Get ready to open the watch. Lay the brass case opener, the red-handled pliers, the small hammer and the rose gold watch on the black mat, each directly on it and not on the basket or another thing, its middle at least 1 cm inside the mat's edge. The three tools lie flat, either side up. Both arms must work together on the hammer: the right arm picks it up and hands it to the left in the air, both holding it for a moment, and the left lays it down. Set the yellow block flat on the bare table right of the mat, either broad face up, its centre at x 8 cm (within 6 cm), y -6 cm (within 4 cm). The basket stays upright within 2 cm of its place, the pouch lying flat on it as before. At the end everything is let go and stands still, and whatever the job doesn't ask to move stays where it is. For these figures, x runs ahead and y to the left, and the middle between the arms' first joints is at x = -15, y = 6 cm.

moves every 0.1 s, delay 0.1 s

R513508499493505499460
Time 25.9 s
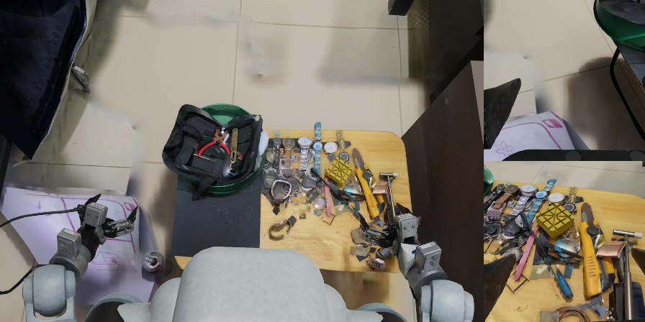C571 R586771312478557579597502525102e586722165 L423771318525560576595502468102e420726171

R525516498486510498460
R533516500482512497460e575464520
R536518501480513497460e614421535
R533526492478511496467e603418545
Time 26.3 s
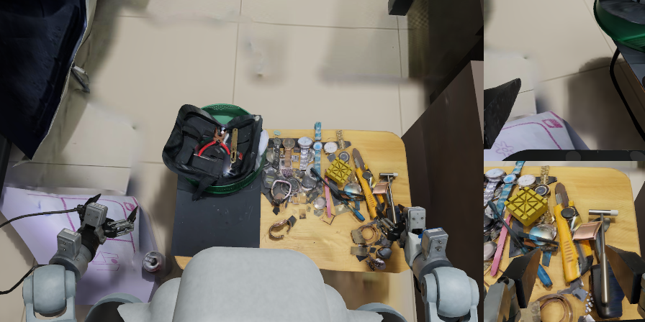C571 R596776313490571570599504510055e600717171 L423771318525560576595502468102e420726171

R529525491480510496480e573438548
R516514495490504497493e533471527
R506504499
R502501498
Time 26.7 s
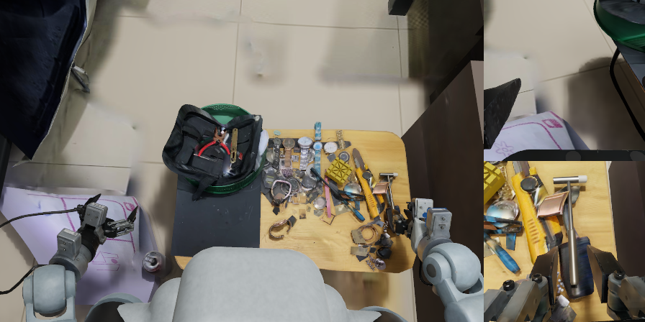C571 R604783311500583555600501499028e625697185 L423771318525560576595502468102e420726171

hold
hold
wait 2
R500514508
R500527517
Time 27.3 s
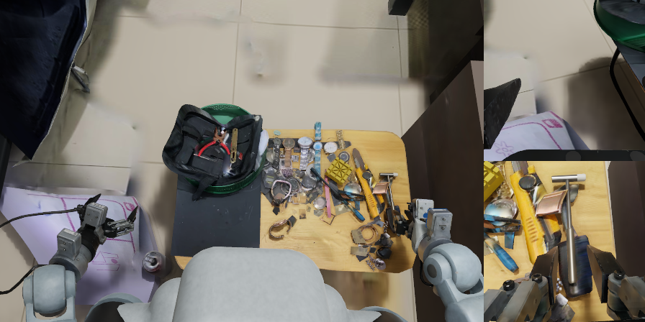C571 R605783311500583555600501498028e626696187 L423771318525560576595502468102e420726171

R501529517e530487542
R501525514e527481541
R501520506
R501514502
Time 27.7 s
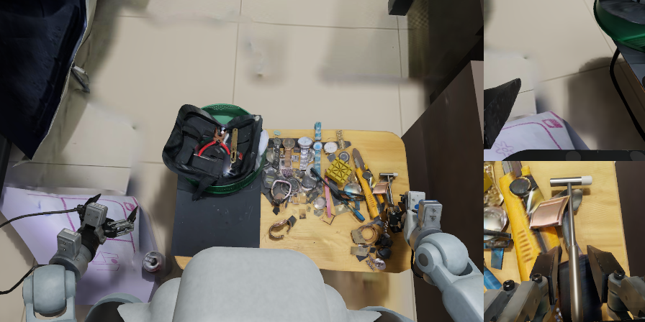C571 R605793318500583556600501499028e635693200 L423771318525560576595502468102e420726171

R501506502
R501502501e504494507
Re503495506
hold
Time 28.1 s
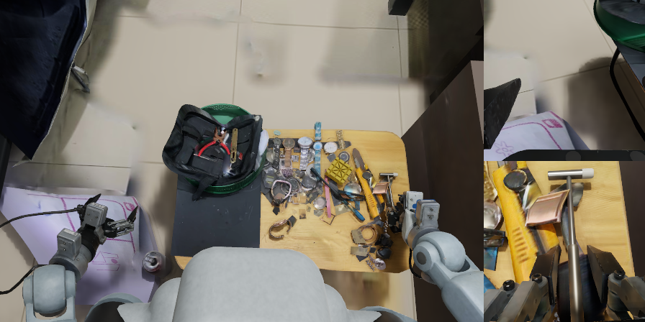C571 R605795319500583555600501499028e637691204 L423771318525560576595502468102e420726171

hold
hold
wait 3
R500500501500500500472
R500500501500500500472
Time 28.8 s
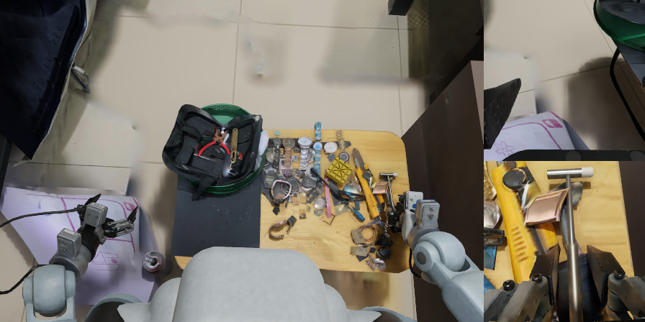C571 R605796319500584555600501499023e637691204 L423771318525560576595502468102e420726171

R500499500500500500483
R500499500500500500491
R499500500500500500491
R499500500500500500491
R501490499
R503480498
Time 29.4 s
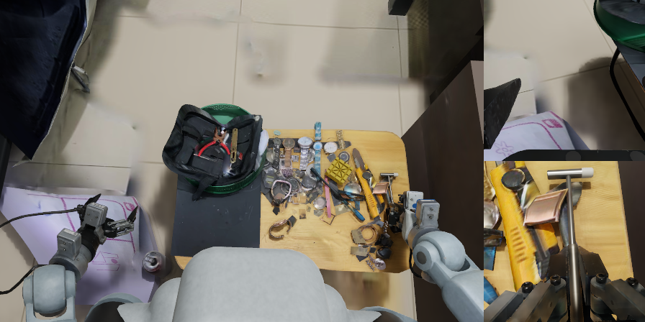C571 R605795319500584555600501499010e637691203 L423771318525560576595502468102e420726171

R496467499
R488460499e495490488
R490473501e499488496
R497492500
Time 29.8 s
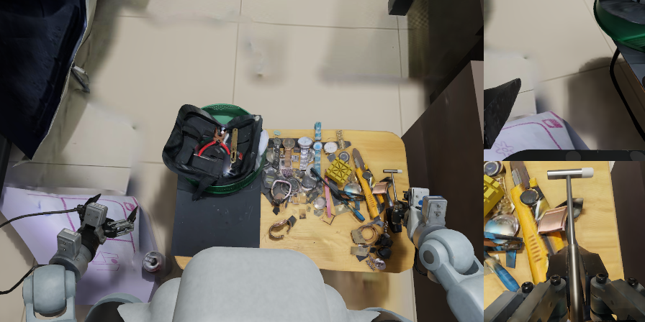C571 R603783318500584555600501498010e634690198 L423771318525560576595502468102e420726171

hold
hold
hold
R478499497500489501491 L518500496499510502460
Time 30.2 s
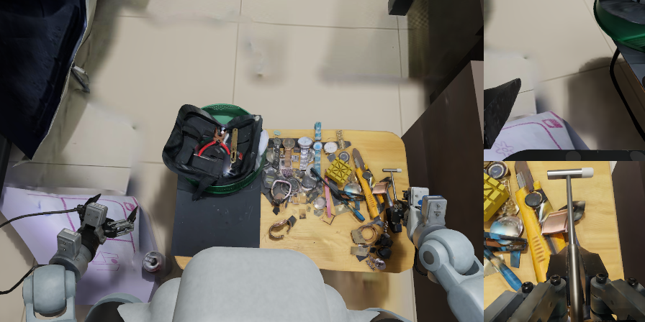C571 R603782318500584555600501498010e634689198 L423771318525560576595502468102e419725171

R456499494501479501491 L536500493497519504460
R441500491502473502491 L549500490496525505460
R435500490502470503491e510481518 L555499488496528506460e444479529
R435500490502470503491e513483526 L557499487496529506467e440479540
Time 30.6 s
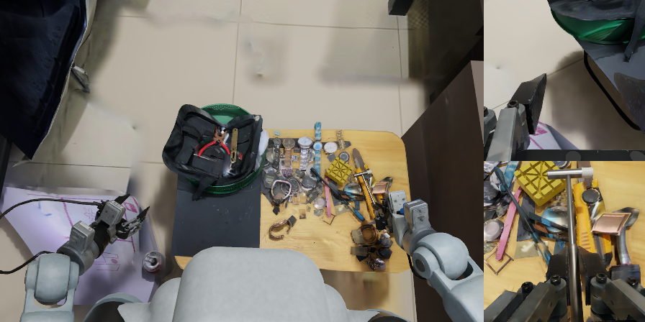C571 R585782315481582554595502530010e636686200 L438771316541565564582505443054e405721177

R435500489502469502491 L558500486496529506480
R435500489502469502491 L557499488497529505493
R435499490503470502491 L556498488497530505500
R435499490503470502491 L555499488496529506500e449472601
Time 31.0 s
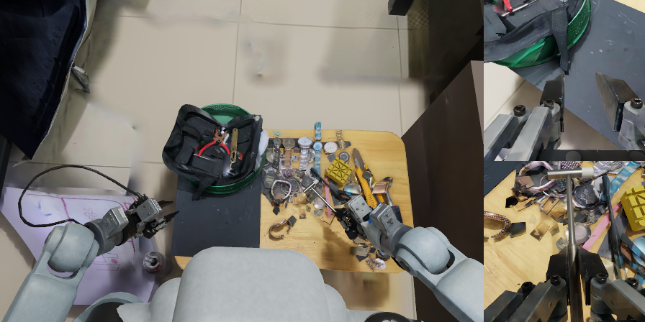C571 R558781310456579543572503569010e641682215 L462771311558572538550506414028e382714200

R434500488502469503491 L554500489496529506500e456453621
R436500489502469503491 L551502488497529507500
R438501490502469502491 L550502489497529508500e519547592
R448500493502474501491 L551500490497529507500e525543593
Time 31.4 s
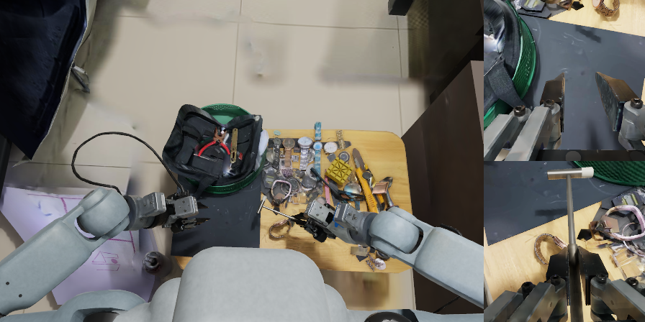C571 R531781305438576521534502594010e643682242 L481771307562578512516503401028e368707237

R458499496502480501491e487494566 L553496493498528506500e526515604
R479499499501490500491e491493537 L535498497499520505500e518498579
R496501500501497499491 L516500499500512505500e511493549
R502501501 L503500503501504502500
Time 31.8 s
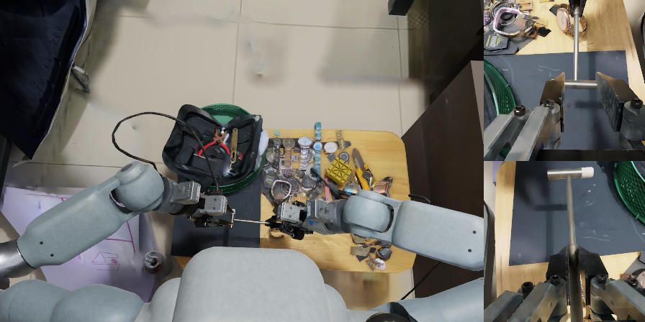C571 R517780302434575507511500599010e639681265 L496771304559581494490500401028e373715261

hold
hold
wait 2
L507511499
L515521498501500500500
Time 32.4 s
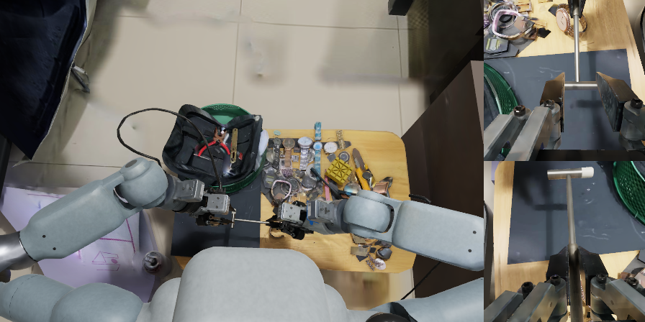C571 R517781302434575507511500599010e639681264 L497771305558581493488500401028e374715265

L517522495
L513518495
L509513497
L506509499
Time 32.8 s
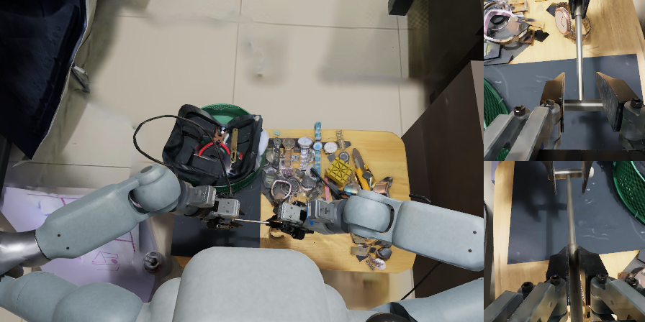C571 R517781302434575507511500599010e639681264 L502779304558581494488501401028e377719268

L503504500
hold
hold
hold
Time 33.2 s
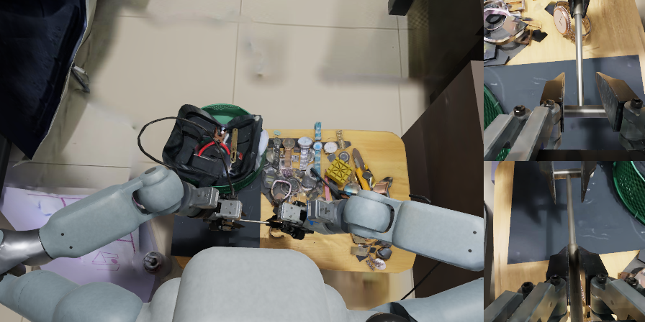C571 R517781302434575507511500599010e639681264 L503781304558581493488501401028e378720269

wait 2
L500500500500500500472
L500500500500500500472
L500500500500500500483
L500500500500500500495
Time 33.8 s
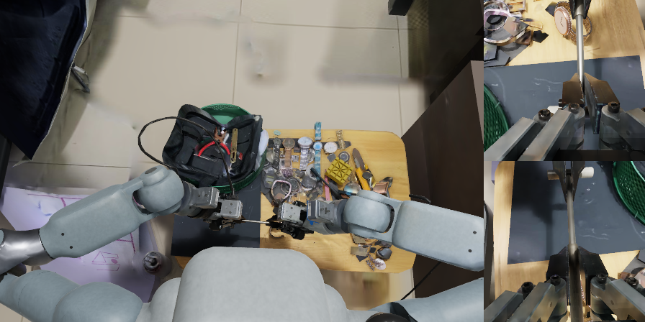C571 R517781302434575507511500599010e639681264 L503781304558581493488501401005e378720269

L500500500500500500495
L500500500500500500495
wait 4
R500500500500500500519
R500500500500500500519
R500500500500500500515
R500500500500500500505
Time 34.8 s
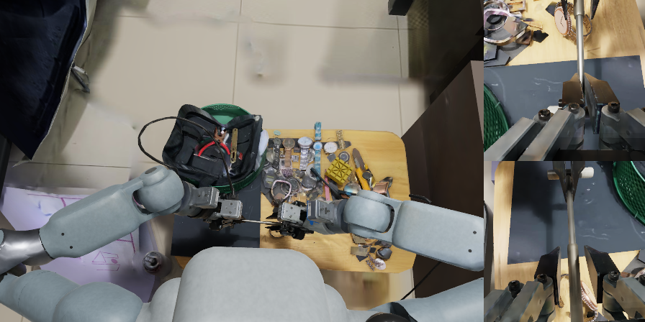C571 R517781302434575507511500599025e639681264 L503781304558581493488501401005e378720269

hold
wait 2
R511492500501498499500
R522483499503496497500
R524493502510489490500 L485507491
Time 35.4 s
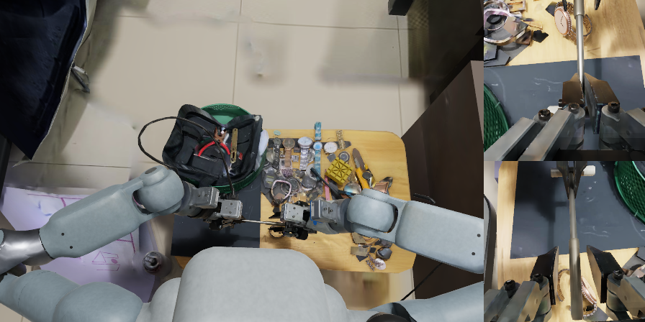C571 R521779302435576506508499600028e640680262 L503781304558581493488501401005e377719267

R521506502515483486500 L469513483500499500495
R519512500515481485500 L456520474498498501495
R519514499515481484500 L453521471
R514511498512484487500 L456522473499498501495
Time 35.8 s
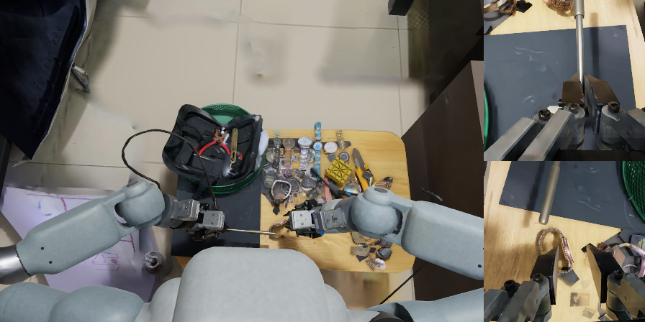C571 R531781304449586511482477596028e641678258 L490786298558581495489501401005e370709257

R510509497509488490500 L462523475
R506505498504494495500 L478523481
R500501497 L488524491
L496518497
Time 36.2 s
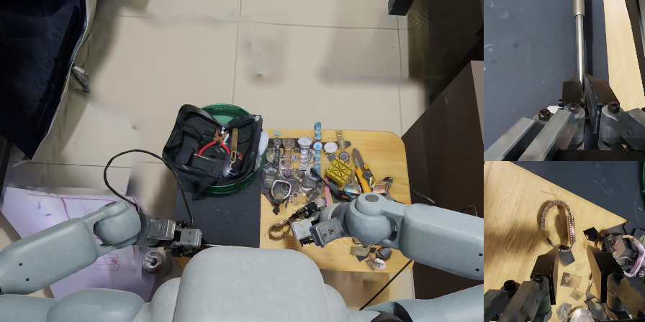C571 R535784304458589514466470589028e640677261 L478795290558582496491501400005e365696249

L499513497
L500506498
L500502498
hold
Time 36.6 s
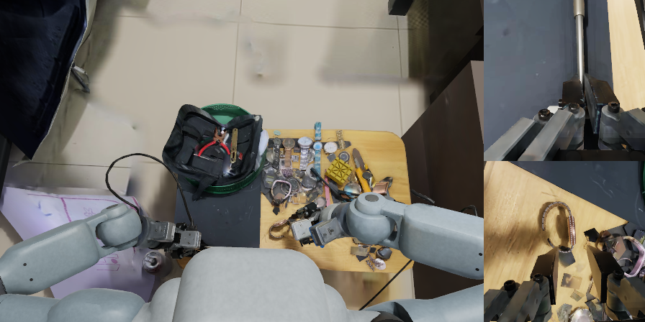C571 R534784304457589514466470589028e640676261 L478799290558582495491501400005e365698249

hold
R493515503 L500501499499500500523
R485529505500502500500 L500501499499500500523
R486532501 L494481505499499500517
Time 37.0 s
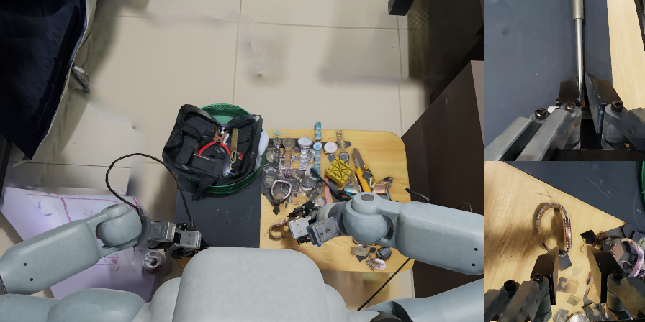C571 R532787306457589515467469589028e638677266 L478799290558581495491500400015e365697249

R489527500 L487463511499498500505
R493519501 L484453530502492500500
R496513501 L485452540502486500500
R498506500 L487460538502487501500
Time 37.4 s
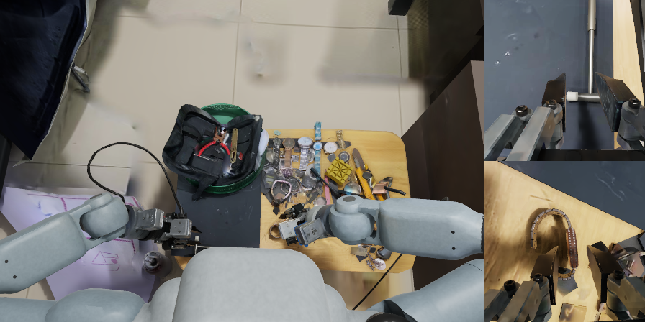C571 R528797306458589515467470590028e634681277 L473785296559581499500498400026e364687246

R500502499 L490468530502490501500
Re498496504 L495483516501495500500
Re498496504 L498494506
hold
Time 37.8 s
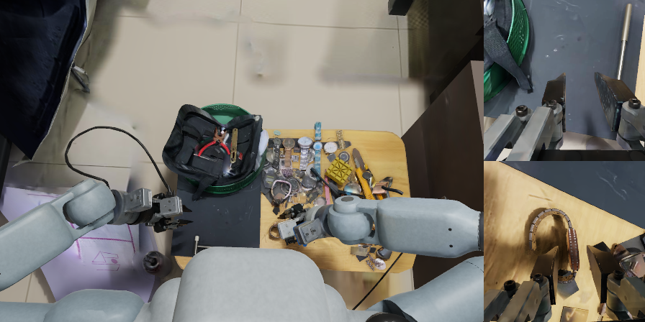C571 R528798306458590515468470590028e633681279 L469775306558581507512500401026e363680243

hold
hold
hold
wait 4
R499500500500500500472
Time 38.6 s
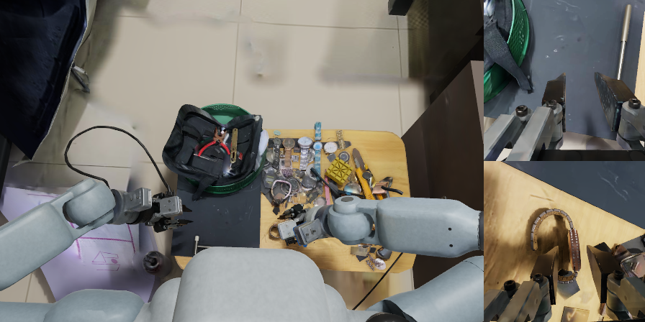C571 R528798306458590514467470590028e633680279 L469775306558581507512500401026e363680243

R499500500500500500472
R500500500500500500483
R500500500500500500493
R500500500500500500493
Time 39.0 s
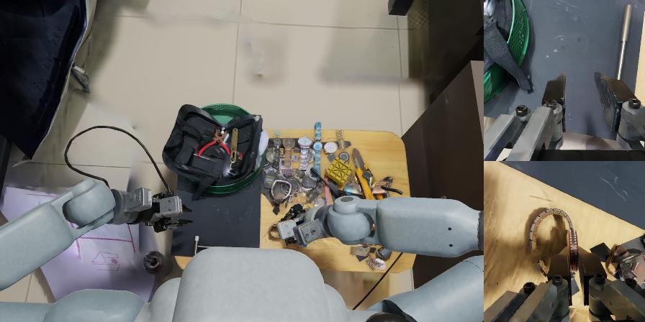C571 R528798306458589514467470590008e633680279 L469775306558581507512500401026e363680243

R500500500500500500493
R498484500
R496468501
R496475504
R498491503
hold
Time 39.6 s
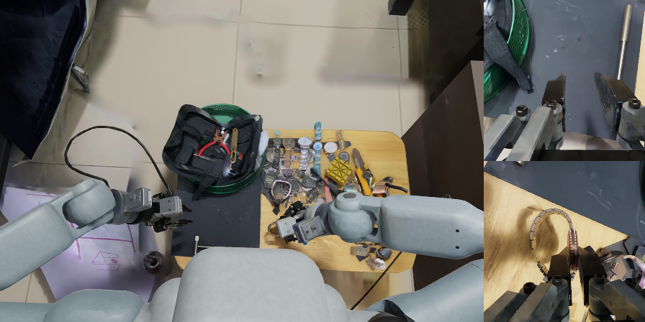C571 R527790306458589514467470590008e633677278 L469775306558581507512500401026e363680243

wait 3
R481499504
R461499507
R448499509
R448502509
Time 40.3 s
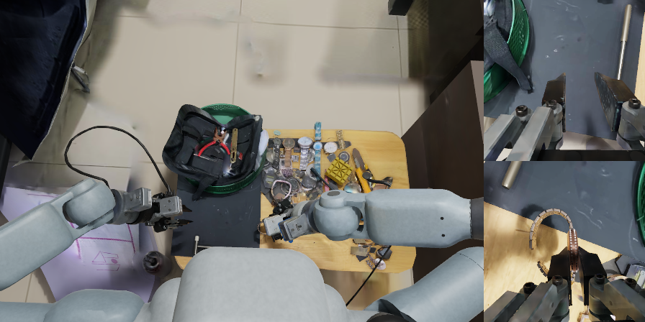C571 R517790308458590514468471590008e627679287 L469775306558581507512500401026e363680243

R464510507e465505541
R481518503e473499528
R498519502
R500514501
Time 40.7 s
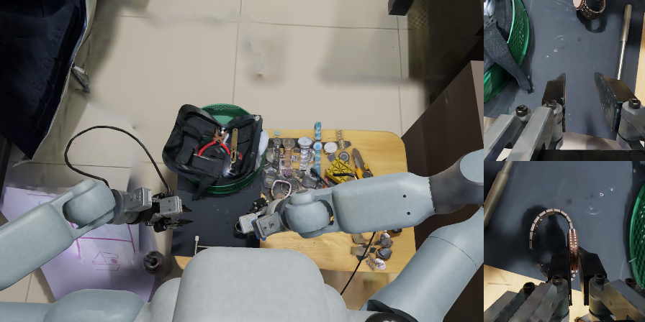C571 R504794309458589515468470590008e614682302 L469775306558581507512500401026e363680243

R500507500e492495508
R499503500e493492507
hold
hold
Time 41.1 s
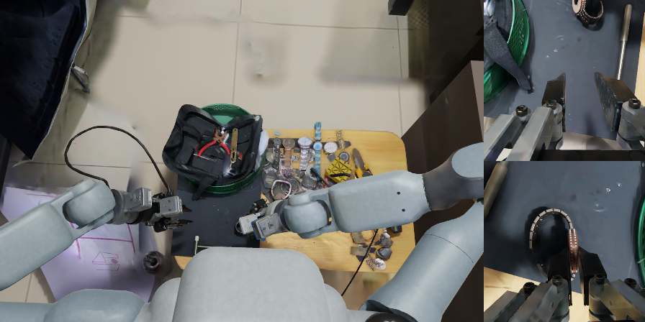C571 R504797309458590514467470590008e612681304 L469775306558581507512500401026e363680243

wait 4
R500500500501500500521
R500500500501500500521
R500500498500500500516
R500500499500500500505
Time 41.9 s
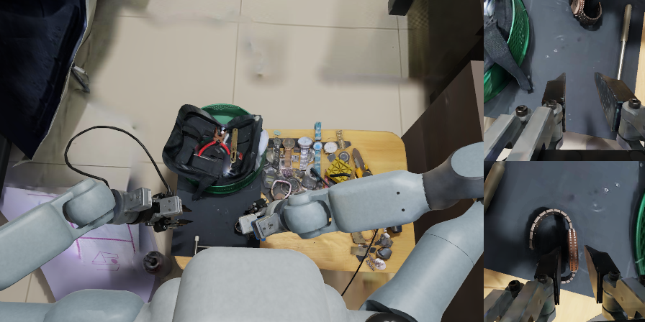C571 R504797310458589515468470590025e612681304 L469775306558581507512500401026e363680243

hold
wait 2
R505479495
R509458490
R528460505499495499500e519447473
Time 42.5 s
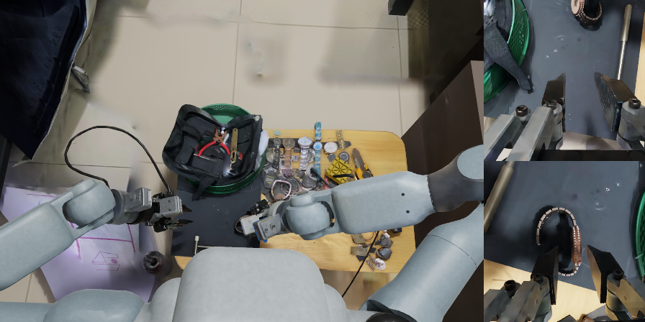C571 R506792308458590515468470590027e614677301 L469775306558581507512500401026e363680243

R548474522498491497500e520443465
R565487541499490493500
R564493542498489493500
R565496544498489493500
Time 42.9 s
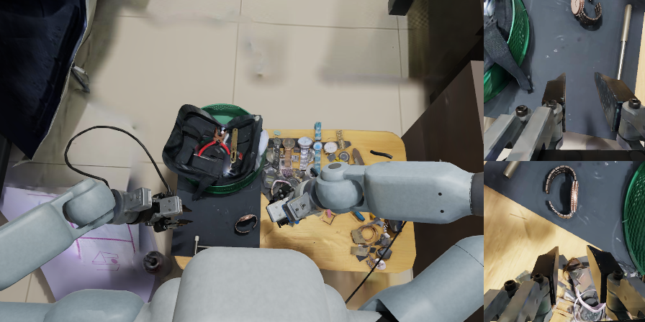C571 R524782315461592503452477585027e622660290 L469775306558581507512500401026e363680243

R565497543498488493500
R564496543497488493500
R564496542497489494500
R564496542497488494500e496502507
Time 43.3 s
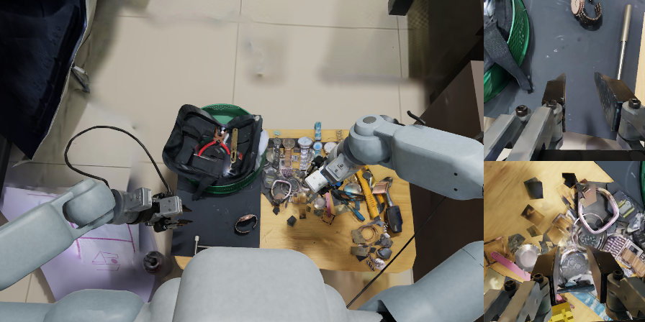C571 R549781330470595491434486574027e622655287 L469775306558581507512500401026e363680243

R564497541497488493500
R551497536498490494500
R542497529499493495500
R523499516499496498500
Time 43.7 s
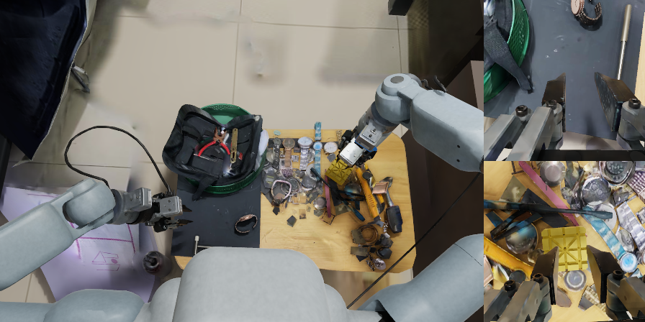C571 R571780344480596482421495561027e619655291 L469775306558581507512500401026e363680243

R508500507
hold
hold
hold
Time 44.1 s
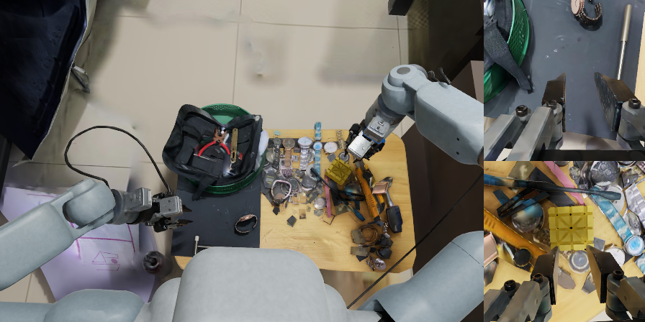C571 R575780347482597482420497560027e618656293 L469775306558581507512500401026e363680243

R496512498501500500540
R494526495502501499540
R493531490501500500537
R493530490500500500519
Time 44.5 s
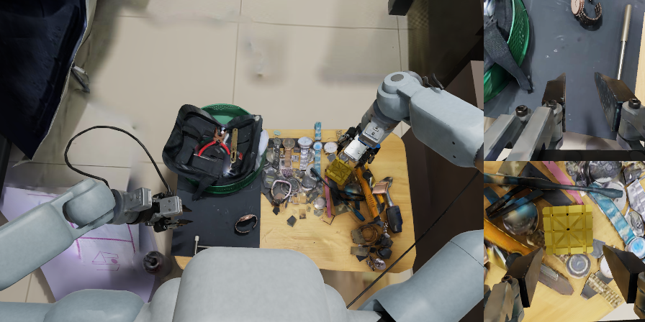C571 R573786347482597484420495560063e618658294 L469775306558581507512500401026e363680243

R496524493500500500508
R496519494
R498512497
R499509498e502509501
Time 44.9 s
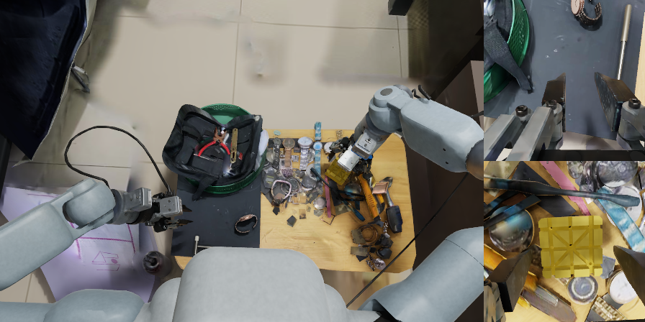C571 R571794344482597484420495560076e618663296 L469775306558581507512500401026e363680243

R501505500e503507499
hold
hold
hold
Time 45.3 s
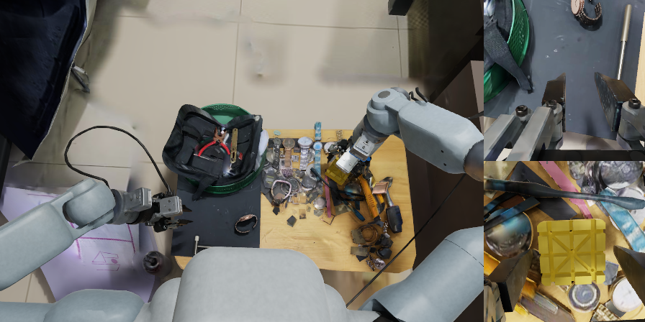C571 R571796344482597484420495560076e618664296 L469775306558581507512500401026e363680243

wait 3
R500500500500500500460
R500500500500500500460
R500500500500500500460
R500500500500500500460
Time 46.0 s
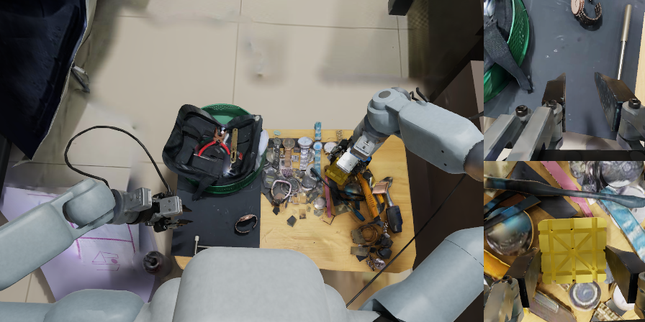C571 R571796344482597484420495560058e618664296 L469775306558581507512500401026e363680243

R500500500500500500460
R500500500500500500460
R499479498
R497458496
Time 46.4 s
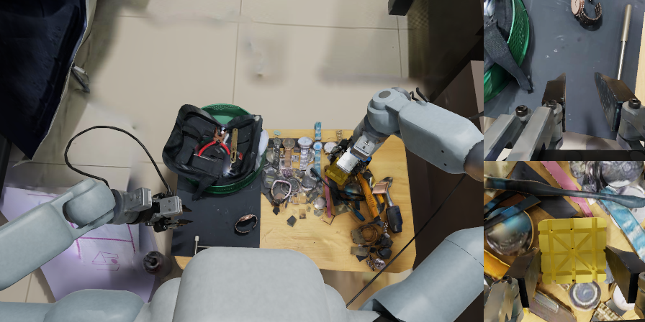C571 R571795343482597484420496560058e618664295 L469775306558581507512500401026e363680243

R495467501
R497488502
R499499498
hold
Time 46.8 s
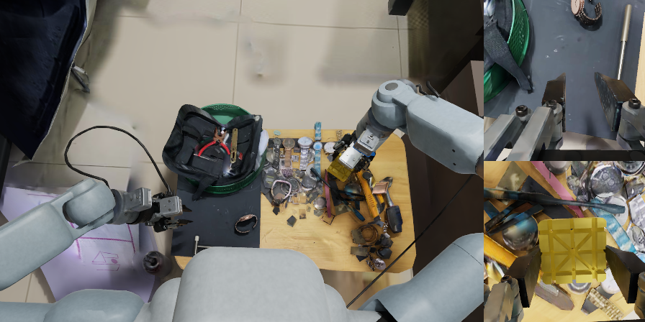C571 R570786343482597484420495560058e620659291 L469775306558581507512500401026e363680243

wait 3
R487500483500500499490
R475500466
R463500451500499499490
R460500447
R457499443499498499490
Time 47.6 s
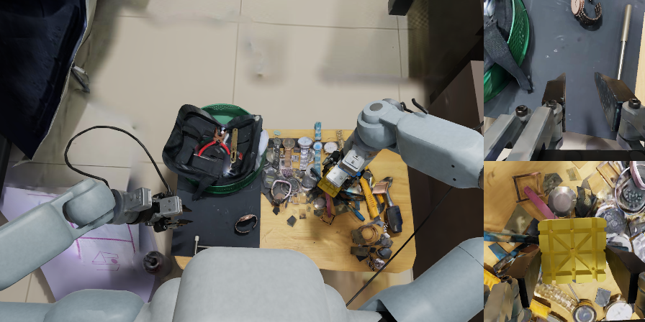C571 R561786330484598486421496562058e622657289 L469775306558581507512500401026e363680243

R459499443499498498490
R458499444
R457499444500498499490
R462507448
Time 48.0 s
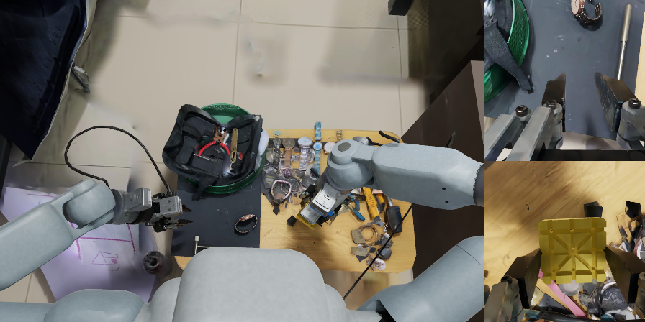C571 R546786308487598486421499562058e620656291 L469775306558581507512500401026e363680243

R466515452499497499490e484518526
R481523471
R491526488
R499522499
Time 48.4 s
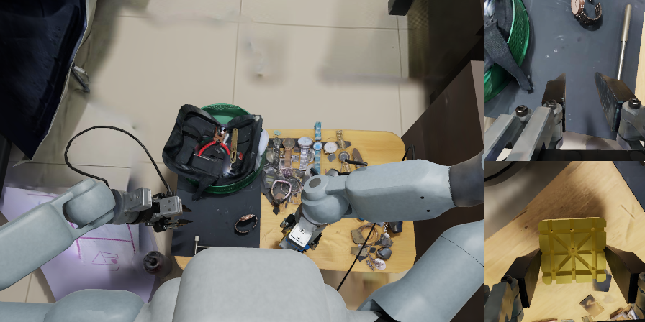C571 R536792293489598485420500560058e614661299 L469775306558581507512500401026e363680243

R500515499
R500507500
R500503500
hold
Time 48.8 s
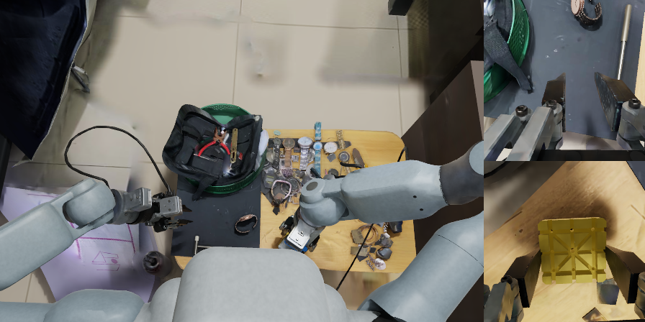C571 R536797292489598485420500560058e613665301 L469775306558581507512500401026e363680243

hold
hold
R499501501501500500519 L507499512497490502500
R499501501501500500519 L513498524493481503500
R507483503500500500516 L522493531492478503500
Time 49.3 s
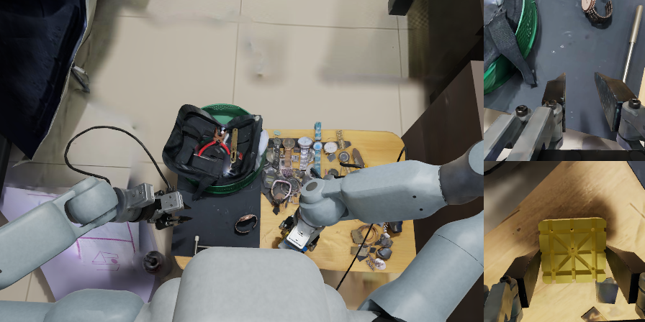C571 R536798293489598486420500560065e613664301 L469776310555583509523495403026e364683245

R515466506500500500506 L521494535493475500500
R510475508 L513496522496486504500
R524481513 L511499525493483507500e517453565
R543477516 L513498536489474509500e526452579
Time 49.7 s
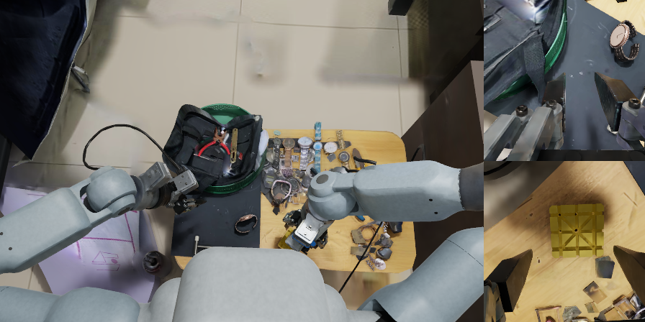C571 R541788295489598485420500560076e618658293 L478773319553583515546487412026e366687257

R543479522 L510498548487466512500e536452586
R534484519 L505500554487464515500e544454583
R518491510 L507500553486463514500e550460578
R506497506 L512498551486463512500e555467571
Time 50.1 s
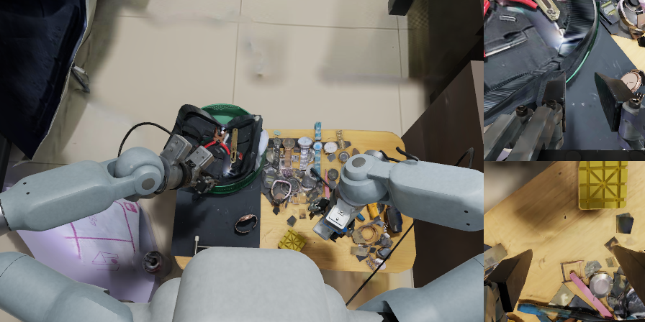C571 R555781301489598485420500560076e628654279 L485772332542589518574478436026e375677282

L515497550487465511500e556475562
L518495548489468509500e554486551
L517494540494478505500
L512497529495483503500
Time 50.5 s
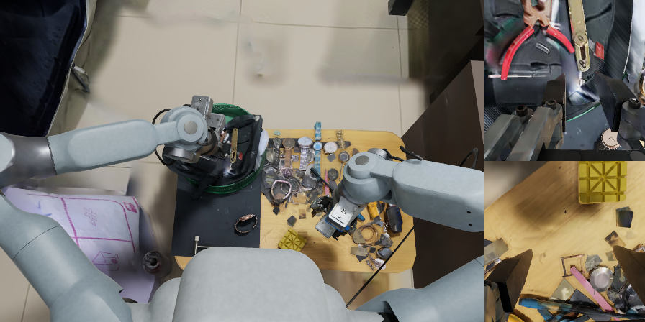C571 R556781302489598486420500560076e628654278 L490771350523596516596480481026e393669304

L506500515497491502500
L503500506e502509503
L500501500e498510500
hold
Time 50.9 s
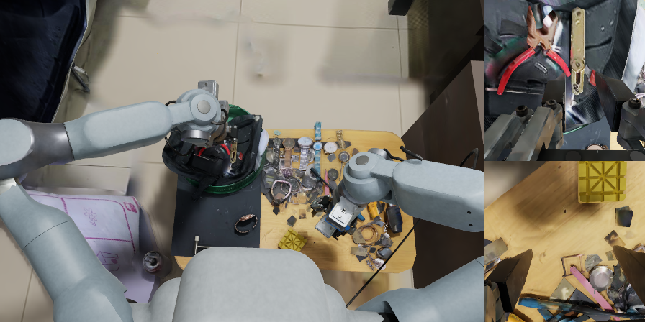C571 R556781302489598486420500560076e628654277 L492770355519597515598482492026e399670310

hold
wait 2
L503515508
L506528516500499500500
L506532511e508532508
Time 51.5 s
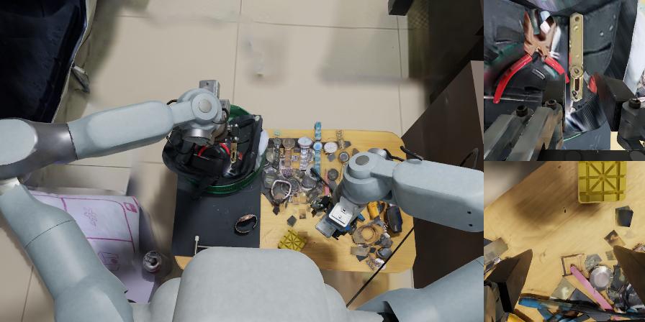C571 R556781302489598486420500560076e628654277 L493773358519597515598482492026e400673311

L504527507e504535504
L506519502
L504512501
L503505501
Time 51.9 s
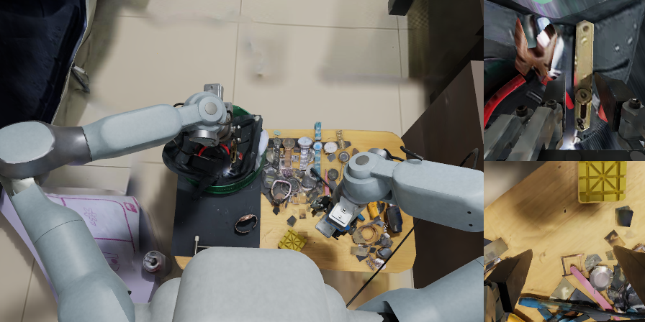C571 R556781302489598486420500560076e628654277 L494783361519597515598482493026e403682313

L502501500e499508499
Le499507499
hold
hold
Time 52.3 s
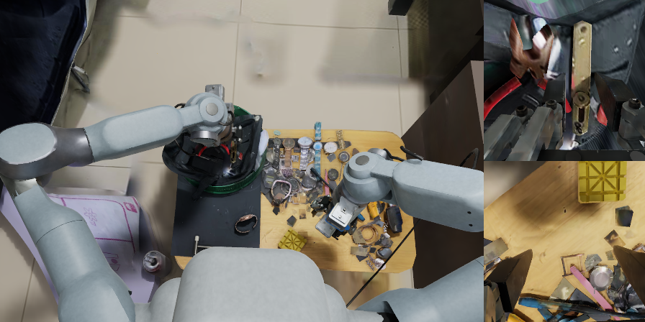C571 R556781302489598486420500560076e628654277 L495784361519597515598482493026e403684313

hold
L500500500500500500473
L500500500500500500473
L500500500500500500484
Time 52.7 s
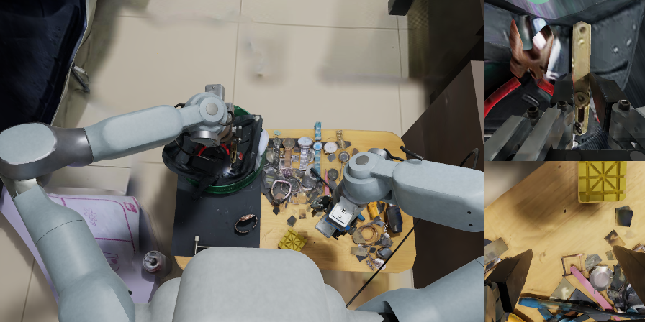C571 R556781302489598486420500560076e628654277 L495784361519597515598482493016e403684313

L500500500500500500485
L500500500500500500485
L500488499
L499476499
L497465495e487498492
L494463490e483501488
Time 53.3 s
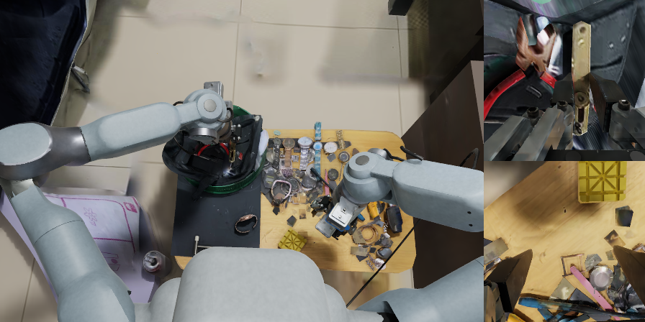C571 R556781302489598486420500560076e628654277 L494778360518597515598483494016e401683312

L499478491
L503492496
L501499499
hold
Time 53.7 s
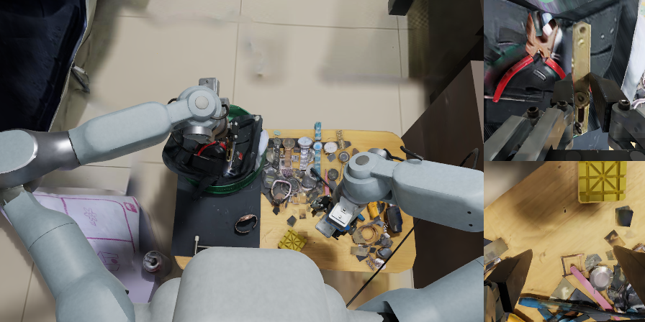C571 R556781302489598486420500560076e628654277 L493771358519597515598482493016e397683309

hold
L490501480500501501490
L478502460500502502490
L471505444500504504490
L470505438500505504490e468512470
L469505435500505504490e468514466
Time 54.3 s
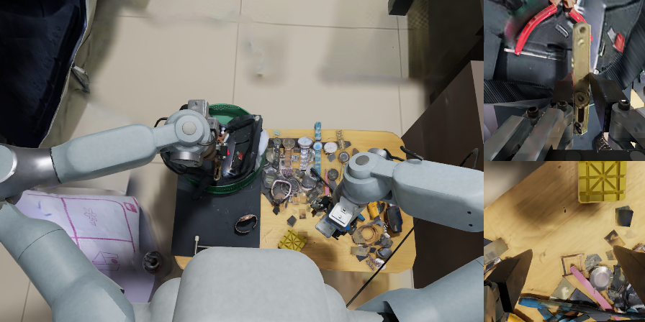C571 R556781302489598486420500560076e628654277 L483772342515598515599486491016e388683301

L470506434500504503490
L469514438499505503490
L466524442499505504490
L468540458499504504490
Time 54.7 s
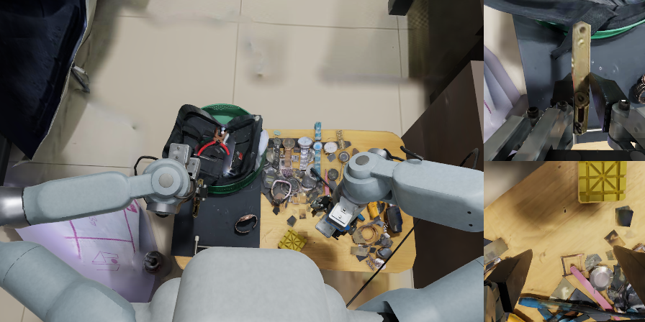C571 R556781302489598486420500560076e628654277 L470776318510598516599492485016e377687286

L472551471498503503490
L478547481497501503490
L485538488497500502490
L493525496e500512496
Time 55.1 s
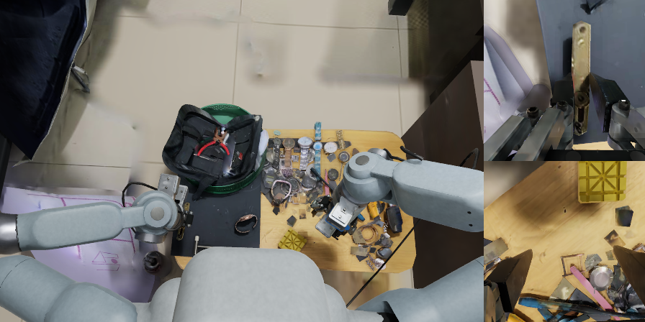C571 R556781302489598486420500560076e628654277 L461793308507599515598496481016e372691277

L496518497e500511498
L500509499
L500503500
L501501500
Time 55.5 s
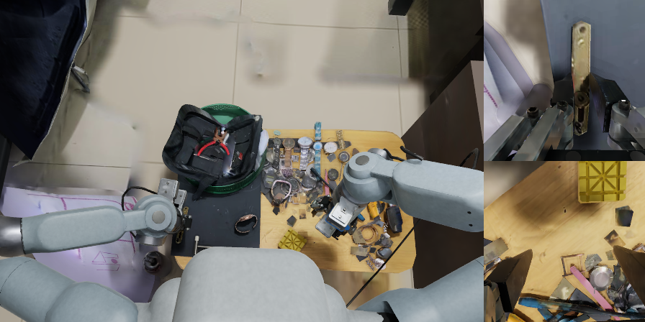C571 R556781302489598486420500560076e628654277 L459799307506599514598496482016e372694276

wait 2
L500501500500500500527
L500501500500500500527
L500501500500500500521
L500500500500500500506
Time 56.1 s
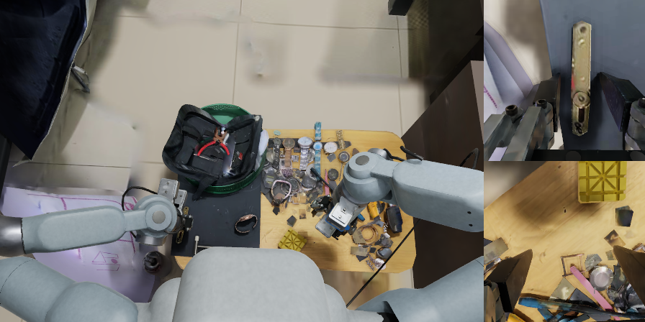C571 R556781302489598486420500560076e628654277 L460799307507599514598496482038e372694276

hold
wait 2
L502479503
L503457507
L512443525504502500500
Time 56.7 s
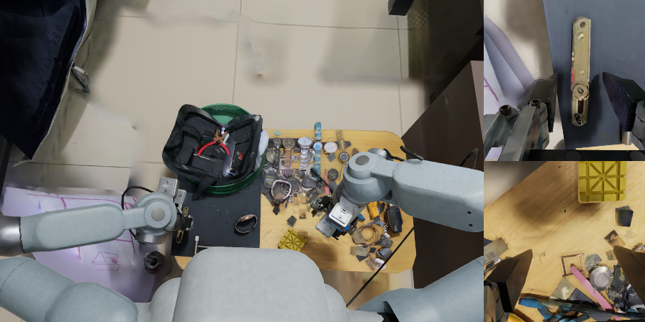C571 R556781302489598486420500560076e628654277 L459795307506599512598496482041e373693277

L518442536505503501500
L526453550505503501500
L528466561506503502500
L529480565505502502500
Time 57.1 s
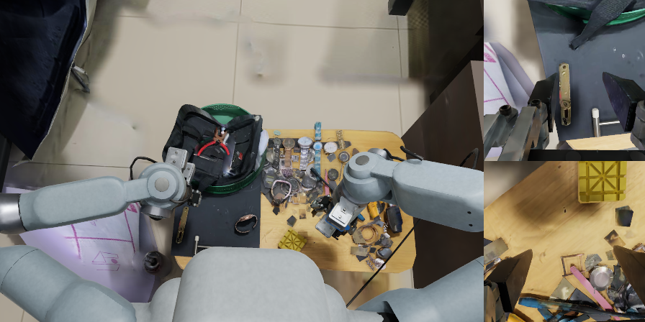C571 R556781302489598486420500560076e628654277 L467775321505599515598499478041e378688287

L530489565504501502500
L529493565504501502500
L529493564504502502500
L523494554503501501500e534484527
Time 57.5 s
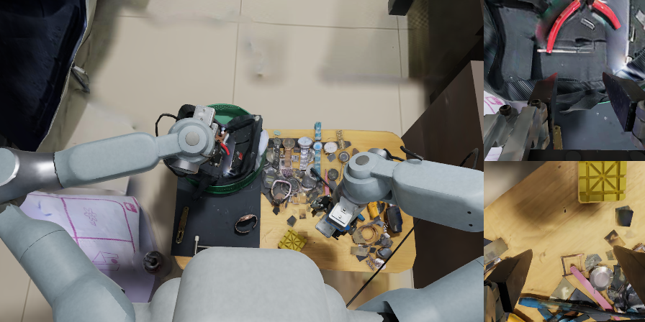C571 R556781302489598486420500560076e628654277 L479771347502598520597503474041e391686304

L518494544502500501500e529480521
L506496525
L501498509
hold
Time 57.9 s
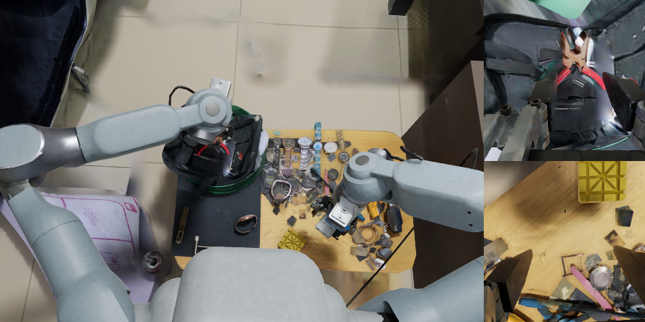C571 R556781302489598486420500560076e628654277 L485769361501597523596505474041e401681312

hold
hold
L500516505501502500500
L500532508501504500500
L498537503
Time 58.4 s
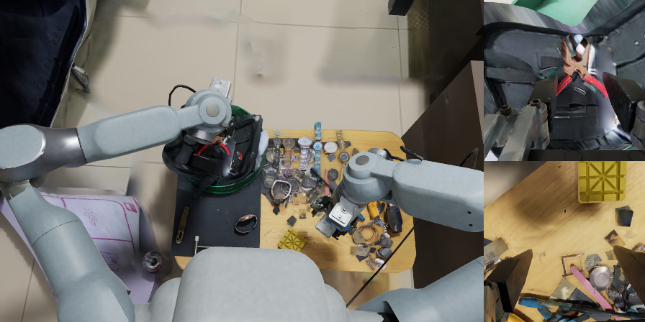C571 R556781302489598486420500560076e628654277 L485773363502597524596505471041e401682312

L499530503e507505504
L500519504e507498504
L498512504
L499505503
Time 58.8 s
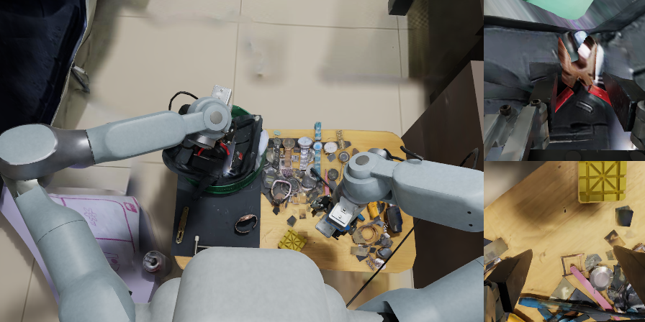C571 R556781302489598486420500560076e628654277 L485783364502597523595505470041e403686313

L500502500
hold
hold
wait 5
L501501500500500500460
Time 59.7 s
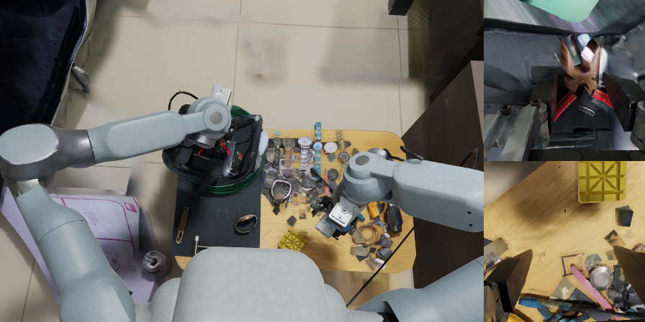C571 R556781302489598486420500560076e628654277 L484784365502597523595505470041e403686313

L501500500500500500460
L500500500500500500470
L500500500500500500470
L500500500500500500470
L500488499
L500476499
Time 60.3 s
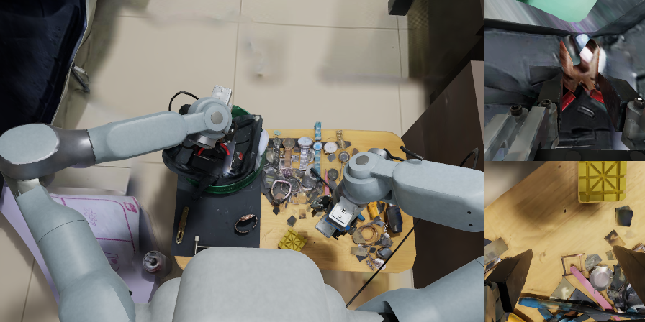C571 R556781302489598486420500560076e628654277 L485784364502597523595505470031e403685313

L501464495
L501461488
L502475491
L502490498e500489500
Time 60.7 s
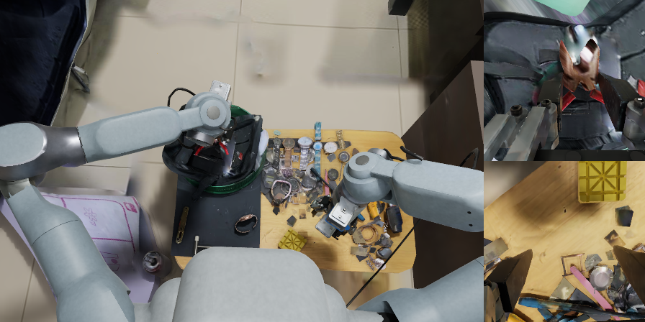C571 R556781302489598486420500560076e628654277 L485772361501597523595505470031e401680312

Le501493500
hold
hold
hold
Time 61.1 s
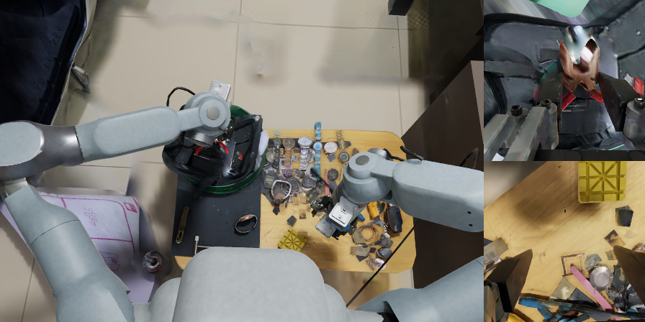C571 R556781302489598486420500560076e628654277 L485771361502597523595505470031e401678311

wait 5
L500502481500505499490
L500504461500511499490
L499506443499515499490
L500507436498517498490
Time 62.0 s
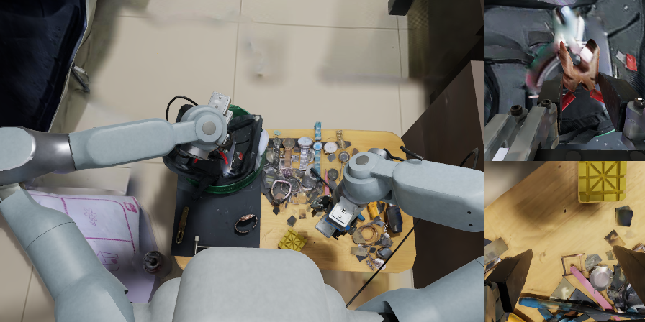C571 R556781302489598486420500560076e628654277 L485771351505597524592505461031e397678308

L499508433498517498490
L499509433499517498490
L500521438498518498490
L500533443498518498490e491511491
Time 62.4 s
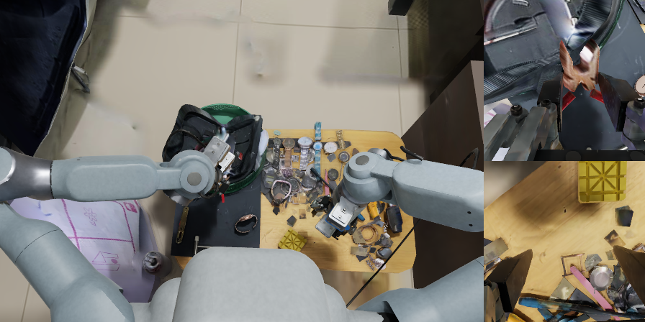C571 R556781302489598486420500560076e628654277 L486775327514597521580502440031e389681302

L499544460498515499490e497512497
L498549474497514500490
L497543487498507501490
L496534493
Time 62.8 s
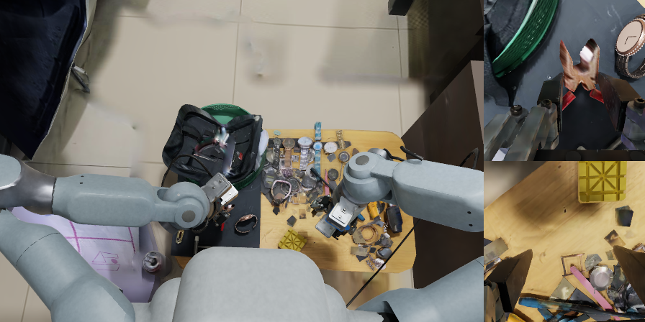C571 R556781302489598486420500560076e628654277 L488791314520596517565500424031e388686300

L498522497e510497510
L498515498e511488511
L497507503
L497503502
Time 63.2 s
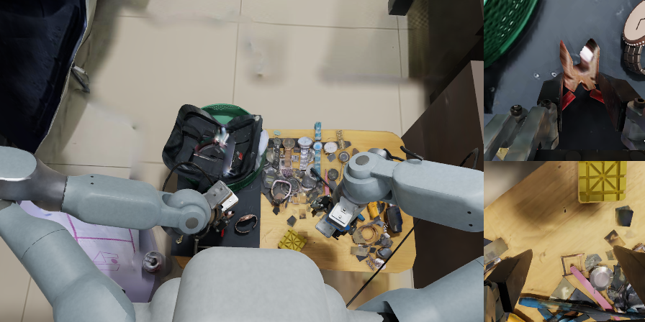C571 R556781302489598486420500560076e628654277 L488799312520597516564499424031e391687303

L498502502
L498502502
L498501502
L498501502
L498501501
L498501501
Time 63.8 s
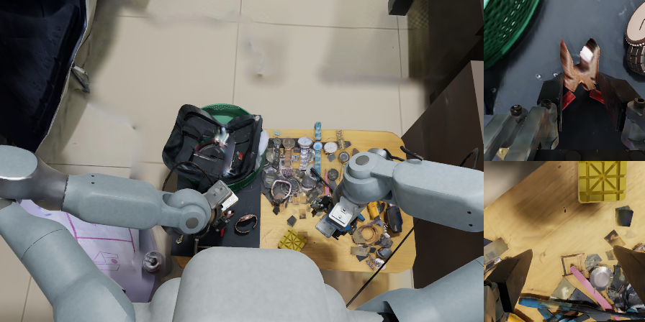C571 R556781302489598486420500560076e628654277 L488799312520597516564499424031e391687304

L498501500
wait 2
L499501500500500500514
L499501500500500500511
L499501500499500500509
L502499499
L502498501
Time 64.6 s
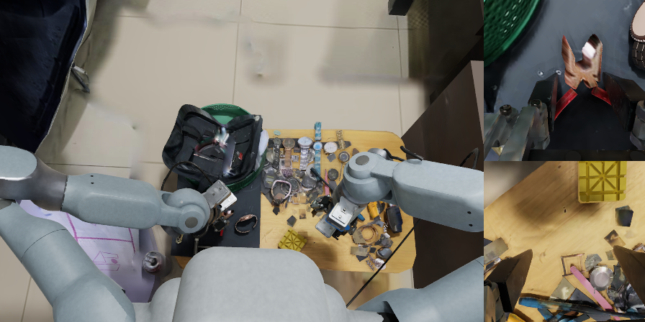C571 R556781302489598486420500560076e628654277 L487799312519597515564499424041e390686303

L502498500
hold
L496482498
L490465497
L484460498504510494500
L480464498507520488500e446473431
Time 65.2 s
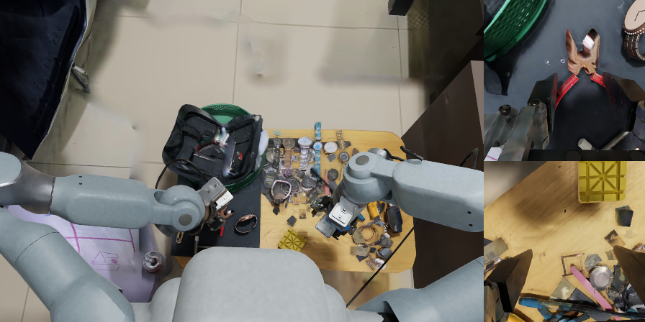C571 R556781302489598486420500560076e628654277 L484791312522596516562499421041e385682296

L472470492505521488500e448478415
L471471493505521489500
L475476495504517491500e469508417
L479480497504514492500e481516431
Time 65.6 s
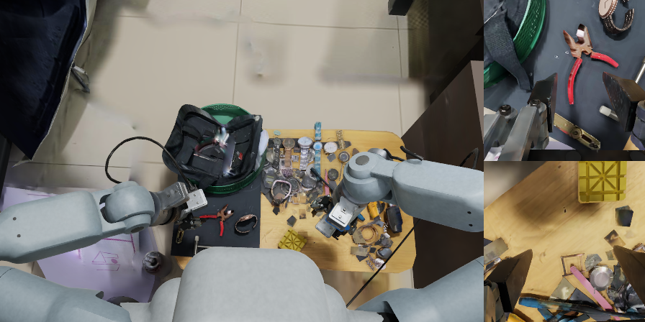C571 R556781302489598486420500560076e628654277 L475778309542590514534498406041e368676266

L488489502502506496500
L496497503
hold
hold
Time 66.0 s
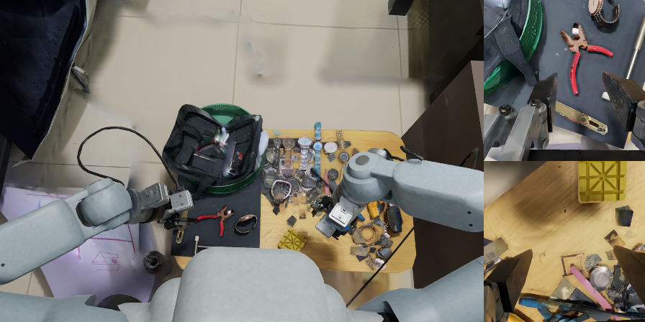C571 R556781302489598486420500560076e628654277 L471774309548587512526500403041e364680250

hold
hold
hold
hold
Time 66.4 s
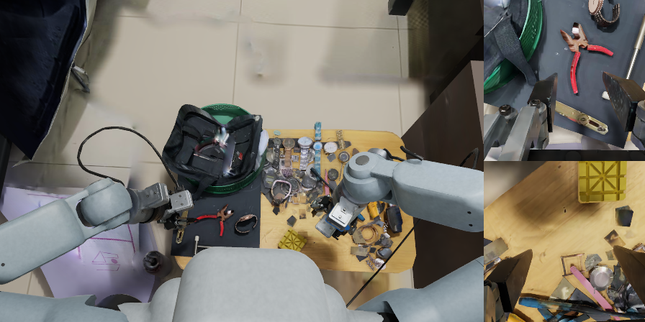C571 R556781302489598486420500560076e628654277 L471774309548587512526499403041e364680250

hold
hold
hold
hold
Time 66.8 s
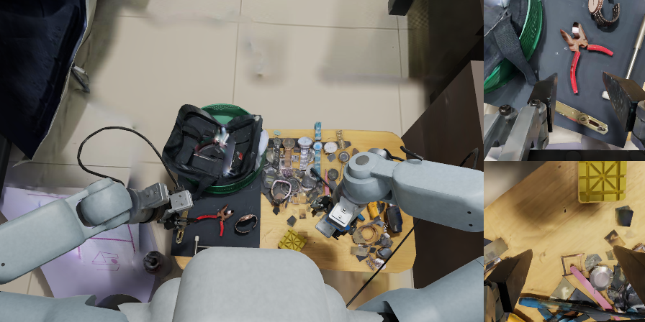C571 R556781302489598486420500560076e628654277 L471774309548587512526499403041e364679251

hold
hold
hold
hold
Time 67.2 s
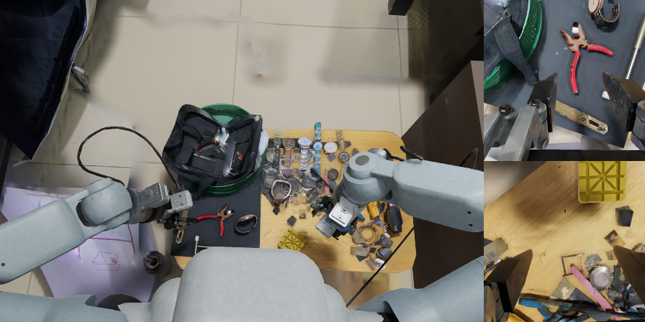C571 R556781302489598486420500560076e628654277 L471774309548587512526499403041e364679251

done
